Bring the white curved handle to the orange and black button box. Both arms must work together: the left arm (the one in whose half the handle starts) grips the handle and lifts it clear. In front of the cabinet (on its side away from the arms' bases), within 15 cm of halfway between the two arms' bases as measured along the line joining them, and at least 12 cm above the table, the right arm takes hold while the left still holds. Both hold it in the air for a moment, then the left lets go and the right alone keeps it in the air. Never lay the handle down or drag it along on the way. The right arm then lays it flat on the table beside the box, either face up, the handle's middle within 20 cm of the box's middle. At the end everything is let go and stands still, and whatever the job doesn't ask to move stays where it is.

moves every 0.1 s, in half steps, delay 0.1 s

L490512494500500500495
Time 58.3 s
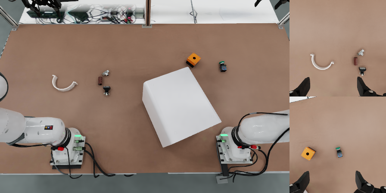C568 R645633422504600507598498480089e639587301 L382635407495600497600505506090e378586292

L482526488500500500495
L454562469500496500490
L431592453502492498495
L409620431504488498490
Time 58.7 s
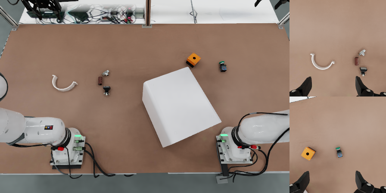C568 R645633422504600507598498480089e639587301 L380640406495600496600505508082e377586291

L397636413506486498495
L397642403506484496490
L401646399506484496495
L405646401508484496490
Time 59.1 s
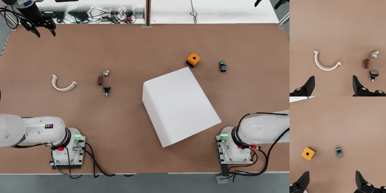C568 R645633422504600507598498480089e639587301 L363661398496600495599505516072e376585283

L409646407508484496495
L413646411508484496490
L413646415506484498494
L415648419506484498495
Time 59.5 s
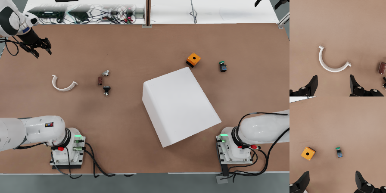C568 R645633422504600507598498480089e639587301 L348685386499600496596502526062e375585276

L417650425506486500500
L421650433506486500500
L425652443504488500500
L441638459502492500500
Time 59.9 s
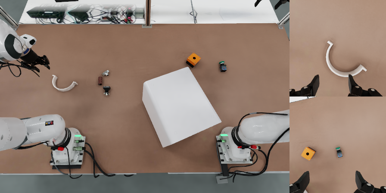C568 R645633422504600507598498480089e639587301 L338706376500600499594500535060e373585276

L454624473
L472590490
L484564498
L492534504
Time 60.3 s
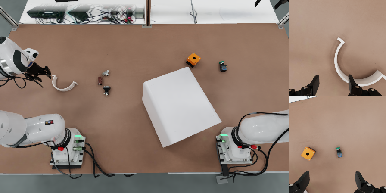C568 R645633422504600507598498480089e639587301 L330727370500600499592500539060e369586287

L496512504
L496500506
L496496506
L496496506
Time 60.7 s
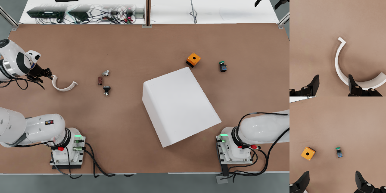C568 R645633422504600507598498480089e639587301 L329730370500600498592501539060e368586290

L496496506
L498496504
L498496502
L498496502
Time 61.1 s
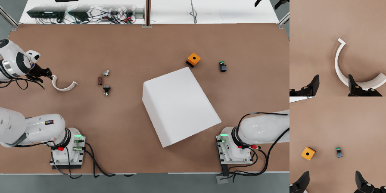C568 R645633422504600507598498480089e639587301 L329730370500600500593500538060e368586290

hold
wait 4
L502512504
L500524510
L500546514
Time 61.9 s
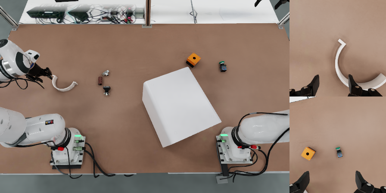C568 R645633422504600507598498480089e639587301 L329730371500600500592499538060e368587291

L500566516
L500580514
L502586510
L504580510
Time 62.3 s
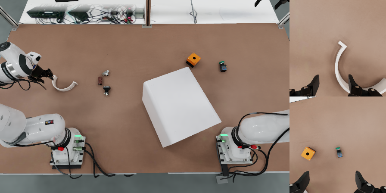C568 R645633422504600507598498480089e639587301 L328736372501600501592499539060e366588296

L506570510
L506560512
L506552512
L504544510
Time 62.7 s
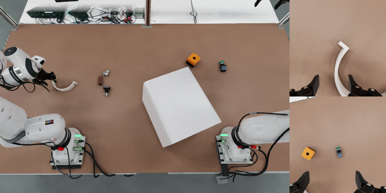C568 R645633422504600507598498480089e639587301 L328745372501600500592499539060e364591304

L504540508
L504530508
L504522508
L506516508
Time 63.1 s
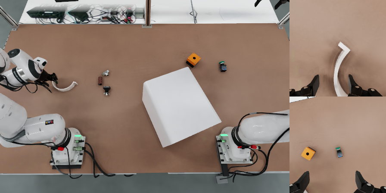C568 R645633422504600507598498480089e639587301 L328748372500600500592500538060e363592308

L506514506
L506512506498502500460
L504512504498502500460
L502510504498502502460
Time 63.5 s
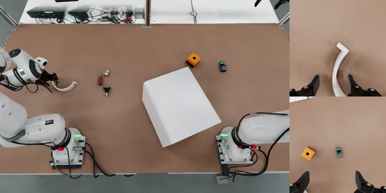C568 R645633422504600507598498480089e639587301 L329749373501600500593500538050e363593309

L500506502500500502460
L498502500500500502475
L500500498500500500481
L500498498500500500490
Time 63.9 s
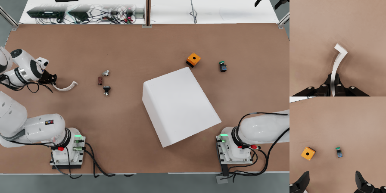C568 R645633422504600507598498480089e639587301 L329751373500600500593500537009e363594311

L500498498500500500490
L500498498500500500490
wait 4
R490506500 L500484498
R480512498 L500472498
R450530495496504508500 L500444498
R424546493494508514500 L500418498
R400558493488514528493 L530388502
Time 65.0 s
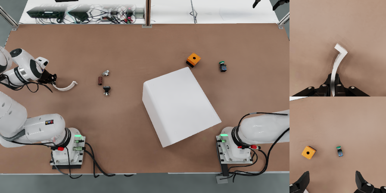C568 R642635422503600506598498480089e639587301 L329749374500600500593500537009e363593309

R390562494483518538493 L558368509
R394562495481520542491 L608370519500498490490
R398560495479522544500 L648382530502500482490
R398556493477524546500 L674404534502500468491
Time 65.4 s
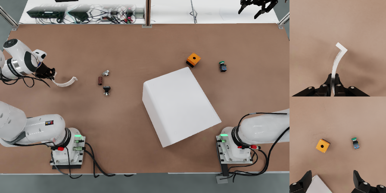C568 R627644420486599498595513473081e639588303 L336734377502600500593498537004e368588298

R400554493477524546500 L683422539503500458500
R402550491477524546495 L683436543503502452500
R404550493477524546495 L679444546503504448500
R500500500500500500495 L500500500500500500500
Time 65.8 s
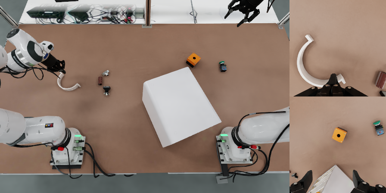C568 R611653419463592489587530462078e639589307 L363723384522598501590480537000e372586291

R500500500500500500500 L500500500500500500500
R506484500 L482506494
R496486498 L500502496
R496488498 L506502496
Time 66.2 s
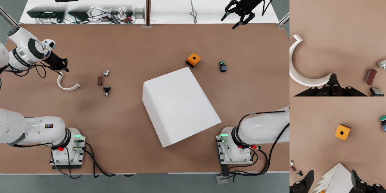C568 R610656419461591488586531460075e639590309 L366721385524597502590477537000e373586291

R496490498 L506502496
R496490498 L492502490500498500520
R496490498 L480500484498498502520
R496490498 L444500469498494514540
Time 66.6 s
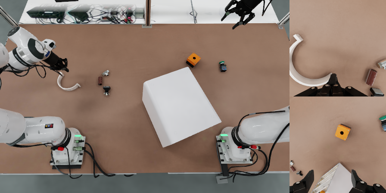C568 R610655419461591488586531460075e639590309 L366721385524597502590477537007e372586291

R498490498 L411498453496490524526
R498492498 L385500440496486534540
R498496498 L377500434497484538527
L399508439500488528520
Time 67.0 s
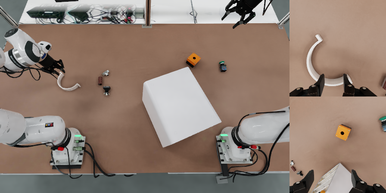C568 R610654419461591488586532460075e639590308 L352723380512599499591490541045e372586290

L421518447502492518509
L455522461502494510500
L474524474502496506500
L490514486
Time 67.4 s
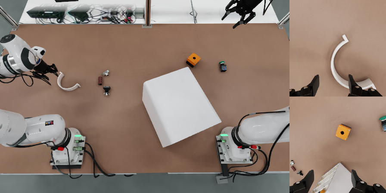C568 R610654419461591488586532460075e639589308 L340726374503600498589498545060e371586288

L496508492
L496504496
L496504496
L496504496
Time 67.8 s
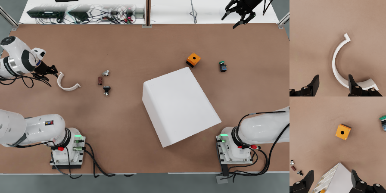C568 R610654419461591488586532460075e639589308 L340728373502600499589498545060e370586288

L496504496
L496502496
L498502498
hold
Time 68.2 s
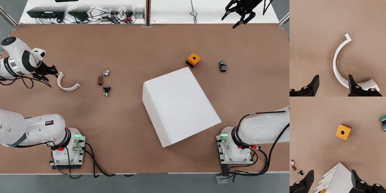C568 R609654419461591488586532460075e639589308 L339728372501600499589499545060e370586288

hold
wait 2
L500518502
L498536502502502500500
L498556502
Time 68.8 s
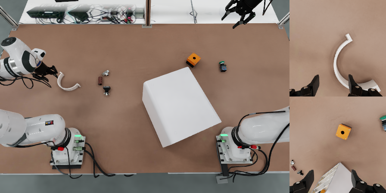C568 R609654419461591488586532460075e639589308 L339728372501600499589500546060e370586288

L498572502
L500576502
L502574504
L502566506
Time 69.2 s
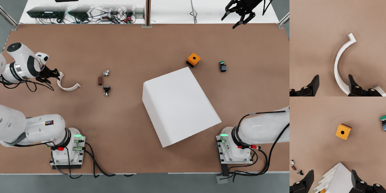C568 R609654419461591488586532460075e639590308 L338738372499600500589500546060e368588296

L504558506
L504548508
L504542510
L504534512
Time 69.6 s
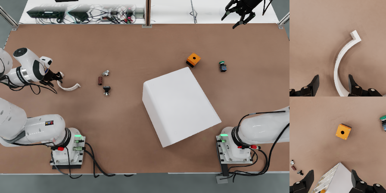C568 R609654419461591488586532460075e639590308 L338746371499600500589501546060e367590304

L504528512
L504520514
L504512514
L504506516
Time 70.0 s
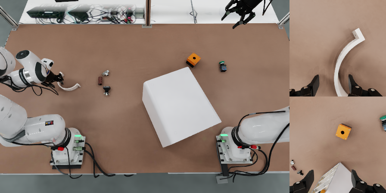C568 R609654419461591488586532460075e639590308 L338750371499600500589501546060e366592307

L506504514
L506502514500504498460
L506504514500504498460
L506504512500502498460
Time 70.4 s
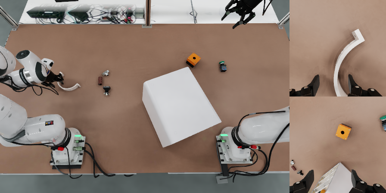C568 R609654419461591488586532460075e639590308 L338750371499600500589501545051e366592308

L504504508500500498460
L502504502498500498475
L500502500498500498481
L500500496498500500489
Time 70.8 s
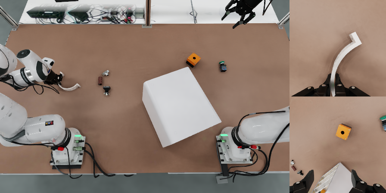C568 R610654419461591488586532460075e639590308 L339750373500600500589500545011e366592309

L500502492498500500489
L500500492498500500489
L500500492
L498500492
L498500492
L498500492
L498500492
L498500492
L498500494
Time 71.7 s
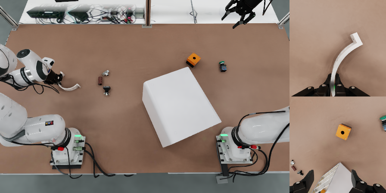C568 R610654419461591488586532460075e639590308 L339750373500600500589500545010e366593309

L498500494
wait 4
R492504498500500500490 L498486496
R484510498500500500490 L498474496
R460522495496504506491 L500444498
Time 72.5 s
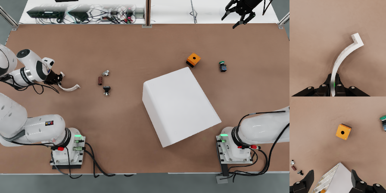C568 R609654419460591488586532460070e639590308 L339750373501600499589500545010e366592309

R440536493494506512500 L500418500
R424548491490510520500 L532386514
R420554489486512526500 L562362531508498500490
R422554487484516528500 L611360550510498490490
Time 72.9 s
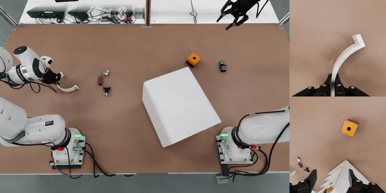C568 R601657419452587486582538457065e638590310 L340744371501600496590501544009e367590302

R426552487482516528500 L649370560512500480490
R426548487482518528500 L675390566512500464490
R426546485484516530500 L685410569513500454490
R424544485484518530500 L685424571513502448490
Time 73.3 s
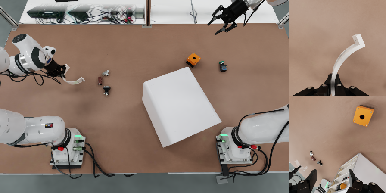C568 R590664418437576482571547447065e638591313 L361727377513599498590490543009e372586290

R424546483484516530500 L681432572513504446490
R426546481484516528500 L681438574513504444490
R426546481484514528500 L681442578513504444490
R426546483484514528500 L683450583511504444490
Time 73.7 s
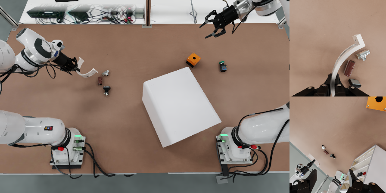C568 R580668417425564482559552438065e638592315 L385720384537593501585466541009e374586289

R424546483486514530500 L683458585511504444490
R424546483486514530500 L683464587509504444490
R424546481486514530500 L683468589509504446490
R424546481486514530500 L683468591509502446490
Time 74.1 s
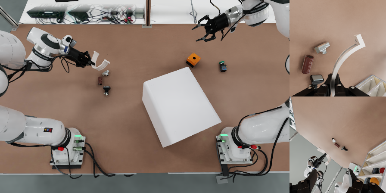C568 R568673417413546483542554427065e637594319 L416712392565576502570439537009e377588297

R424546481488514530500 L685468591511502444490
R424544479488514528500 L687470591511502444490
R422544479488514528500 L685472589509502444490
R420542479488512528500 L685474589509502444490
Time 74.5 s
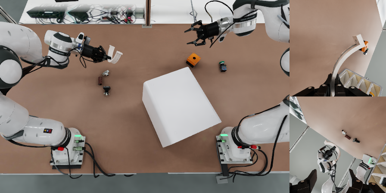C568 R557677416405527488526553419065e636597323 L444707401584554502550420533009e380592310

R420542479488512528500 L687474591509502444490
R418540479486512528500 L687474591509502444490
R416538477486514528500 L689476591509500442490
R410536475488510524500 L683478591507500446490
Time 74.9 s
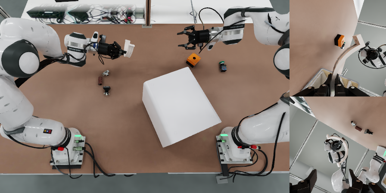C568 R547681416401512493512550414065e634600328 L468703408595531501529409530009e384600323

R406532473492508518500 L677480588507498452490
R414526475496504510500 L655482582504498464490
R424522477 L635482574504496474490
R442516483 L599482561504494484490
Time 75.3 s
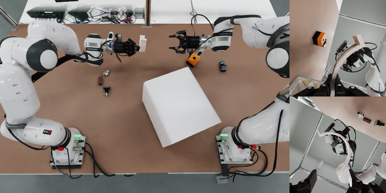C568 R533685415400498499500544410065e631605333 L495701417600506498506404527009e390615338

R456510487 L571482551502494490490
R472510490504500496500 L541484543502492494490
R482512490 L524486536500492498490
R486514488 L516488530498490498490
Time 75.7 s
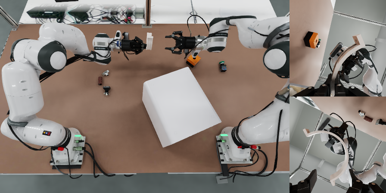C568 R528684414400497499500544410065e629605333 L505700421600501497502403525009e394622342

R486514488 L514492526498490498490
R486514488 L514492524498492500490
R488512488 L514494524498492500490
R490510490 L512494520498494500490
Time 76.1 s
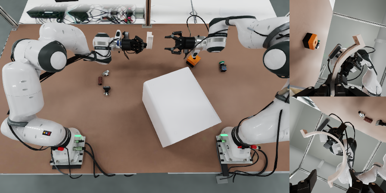C568 R527685414400498499500544410065e629606333 L505699422600501498501403525009e394622342

R496506492 L510496514
R500502496 L506500508
R504500498 L502502504
R504500498
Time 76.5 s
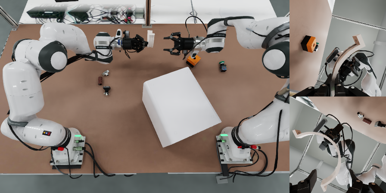C568 R526686413400499498501545411065e628606333 L507698424600500501500403526009e395623343

R504498498
R504498498
R504498498
R504498498
R504498498
R504496498
R504496500
R504496500
R502496500
R502496498
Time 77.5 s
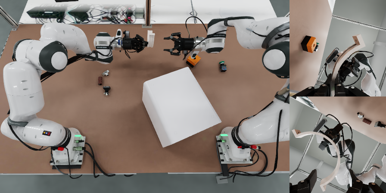C568 R526687413400499499501545411065e628606333 L507699425600500501500403526009e395623343

R500496498
R500496496
R500498496
hold
hold
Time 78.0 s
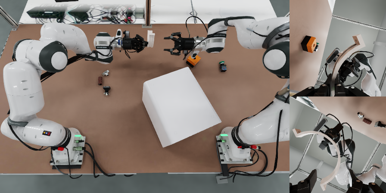C568 R526686413400499499501545411065e628605333 L507699425600500501500403526009e395623343

hold
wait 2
R484506496506500502500
R468514492510502506500
R446520489512504508500
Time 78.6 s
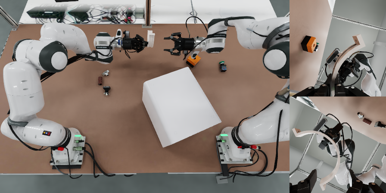C568 R526686413400499499500546411065e628605333 L507699425600500501500403526009e395623343

R430526487512504508500
R424526493508502506500
R424524501
R430516511
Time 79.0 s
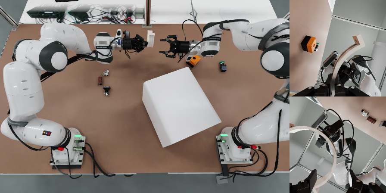C568 R518687409400494501497551414065e626607334 L507699425600500501500403526009e395623343

R434512519
R440510521
R444510521
R452512519
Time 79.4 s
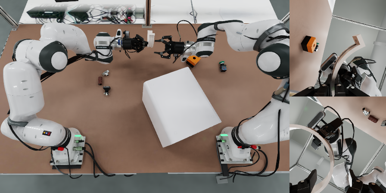C568 R510687408400494501497551414065e623608335 L507699425600500501500403526009e395623343

R458512519
R468514520
R474514520
R480514518
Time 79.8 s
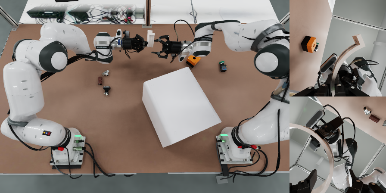C568 R507687409400494500497552415065e622609335 L507698425600500501500403526009e395623343

R482514518
R482514518500500500460
R482514518500500500460
R482512514500500500460
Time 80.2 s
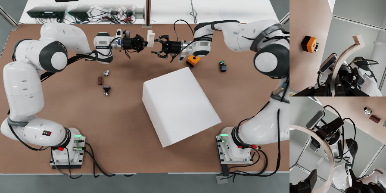C568 R506687409400494501497552415057e622610336 L507698425600500501500403526009e395623343

R486510510500500500460
R492506504500500500467
R498500502500500500475
R502496500500500500486
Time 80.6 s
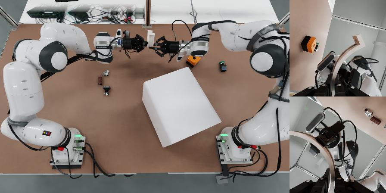C568 R504689411400494500496552414011e620612338 L507699425600500501500403526009e395623343

R504496500500500498490 L502498496
R504496498500500498490 L502498496
R504496498500500498490 L502500496
R504496498 L502500496
R504496498 L502500496
R504496498 L502500496
R504496498 L502500496
R504498498 L502502496
R504500498 L502502496
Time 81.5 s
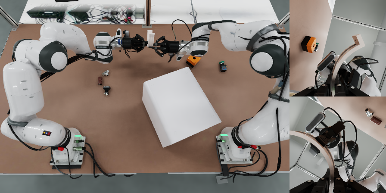C568 R504689411400494501496552415010e620612338 L506698425600500501500403526009e395623343

R504500498 L502504496
R504500498 L502504496
R504500498 L500504496
hold
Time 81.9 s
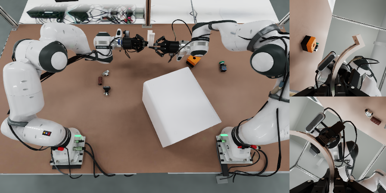C568 R504689411400495501497552415010e620612337 L507698425600500501500403526009e395623343

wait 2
R502498502
R502498502
R502498502
R502498502
R502498502
R502498502
R502498502
R502498502
hold
L500500500500500500530
L500500500500500500530
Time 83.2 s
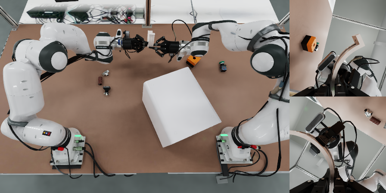C568 R504689411400495501497552414010e621611337 L507698424600501500500404526009e395623342

L500500500500498500530
L498496506500498498519
R492504490 L498492512500496498506
R490506486 L496490516
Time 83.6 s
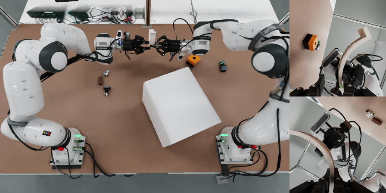C568 R506688413400495502496552414010e621611337 L507700423600501499501403526039e395623342

R490506486 L498490514
R490506488 L498494514
R492508490 L500496510
R496508494 L502498508
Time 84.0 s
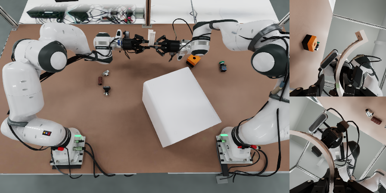C568 R505688412400495501497552414010e621611337 L506699423600501500501403526040e395622342

R500506496 L504498506
R502506500 L504500506
R518504500 L492500504500500500517
R536502502 L478502504500500500517
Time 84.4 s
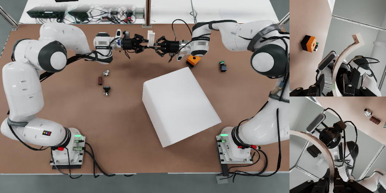C568 R504689411400495500497551414010e620611337 L506698424600500501500403526040e395622342

R584504507502502494490 L456500503500500500520
R630504514500502488490 L436498499500500500506
R670502516498504466490 L406492493500502500506
R692494513497506448490 L384486486
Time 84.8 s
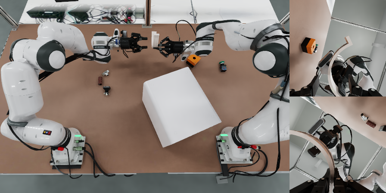C568 R514692412400499499500552414010e624610336 L501698427600499503498404527060e392621342

R696488501495508434490 L366480482502506504500
R690484491495510428490 L356476478502506504500
R684490475495512424490 L372474474502508506500
R680502466495512426490 L390476472500508506500
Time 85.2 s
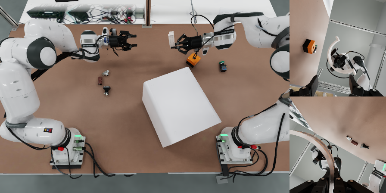C568 R544695415405531500516548413010e631599325 L482695428600498504497403526063e385617341

R679516456495512426490 L424482471498508506500
R679526450495512428490 L450488471498508506500
R675536442497512428490 L476496474496508504500
R669542436497512430490 L488502474496508504500
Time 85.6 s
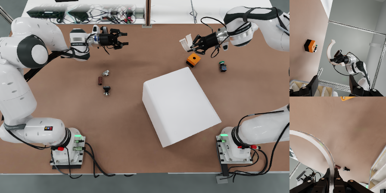C568 R571699410425566501531536412010e634590310 L470691428600498504497403524063e380613338

R661552430497512430490 L494504476496508504500
R655558424497510430490 L494506478496508504500
R643572422499510430490 L494504480496506504500
R635582422499510430490 L494504482496506504500
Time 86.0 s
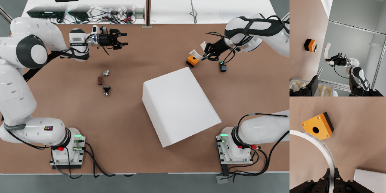C568 R596710400456590499540519410010e635587300 L470691427600498504497403525063e379613338

R615600426501510434490 L494502484496506504500
R597612431501510440490 L494500490498504504500
R569614449503508458490 L498500494
R548614465502506474490
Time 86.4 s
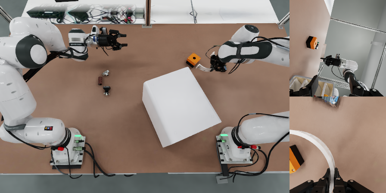C568 R614726388491600498542502409010e635587298 L469691425600499501499403526063e379612337

R530604486502504488490 L504502498
R518596498502504496490 L504502500
R510580508
R506568510
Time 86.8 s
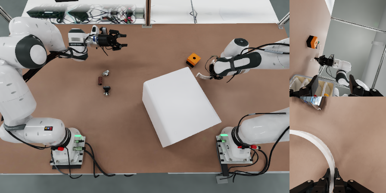C568 R619742383499600498541499409010e634589307 L469691425600500501500403526063e379612337

R504552512504506500490
R504540514504506500490
R504528516504504500490
R506522518
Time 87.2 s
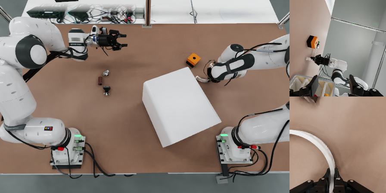C568 R619751383499600498541499409010e634593315 L469691425600500501500403526063e380612337

R506512518
R506508516
R506508514
R506508514
R506508514502506498522
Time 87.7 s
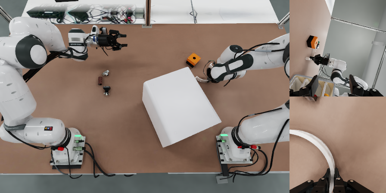C568 R618752383499600499542499409010e634593316 L469691425600500501500403526063e380612337

R506508512502504498522
R504508510502504500522
R500506506500502500512
hold
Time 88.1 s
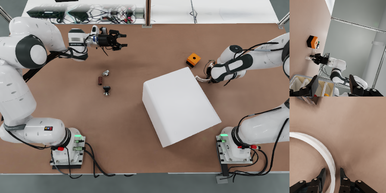C568 R620753385499600499540500408032e634594318 L469691425600500501500403526063e380612337

R496494502
R498494498
R498494496
R498494496
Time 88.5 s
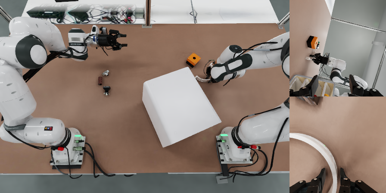C568 R619754385499600500539500408032e634595319 L469691425600500501500403526063e380612337

R498494496
R498494496
R500484496500500500513
R502474496500500500513
R502452498500500500512
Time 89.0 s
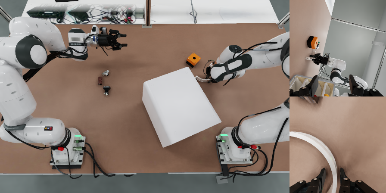C568 R619754385499600500539500408032e634595319 L469691425600500501500403526063e380612337

R502432498
R502408498
R500392496
R498388492
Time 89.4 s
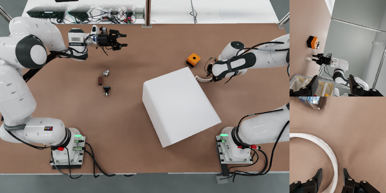C568 R619748386500600499540499408044e634592313 L469691425600500501500403526063e380612337

R496390492
R494414490
R492438488
R490468488500498506500
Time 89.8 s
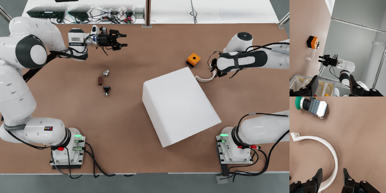C568 R621731386502600500539499408044e635587299 L469691425600500501500403526063e380612337

R488488488500498506500
R488500488500498506500
R488502488500498506500
R488502490500498506500
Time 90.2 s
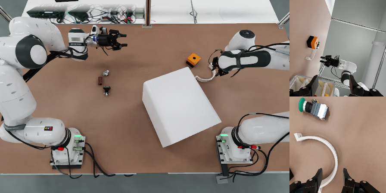C568 R621728386502600500539499408044e635586296 L469691425600500501500403526063e380612337

R488500490500498506500
R492500492500498506500
R498498496
hold
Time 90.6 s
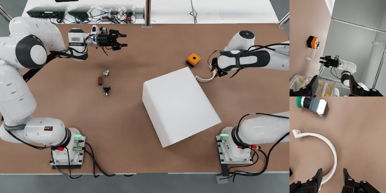C568 R619728385500600499539499408044e635586296 L469691425600500501500403526063e380612337

R504496502
R504496502
R504498502
hold
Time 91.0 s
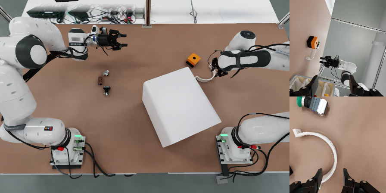C568 R619728385499600500539500408044e635586295 L469691425600500501500403526063e380612337

hold
hold
hold
hold
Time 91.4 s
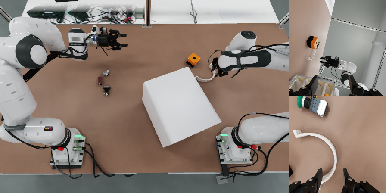C568 R619728385499600500539500408044e635586295 L469691425600500501500403526063e380612337

hold
hold
hold
hold
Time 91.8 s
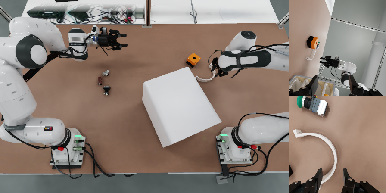C568 R619728385499600500539500408044e635586295 L469691425600500501500403526063e380612337

hold
hold
hold
hold
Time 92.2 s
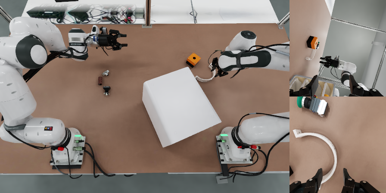C568 R619728385499600500539500408044e635586295 L469691425600500501500403526063e380612337

hold
hold
hold
hold
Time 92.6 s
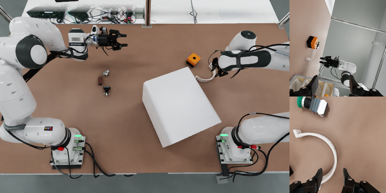C568 R619728385499600500539500408044e635586295 L469691425600500501500403526063e380612337

done
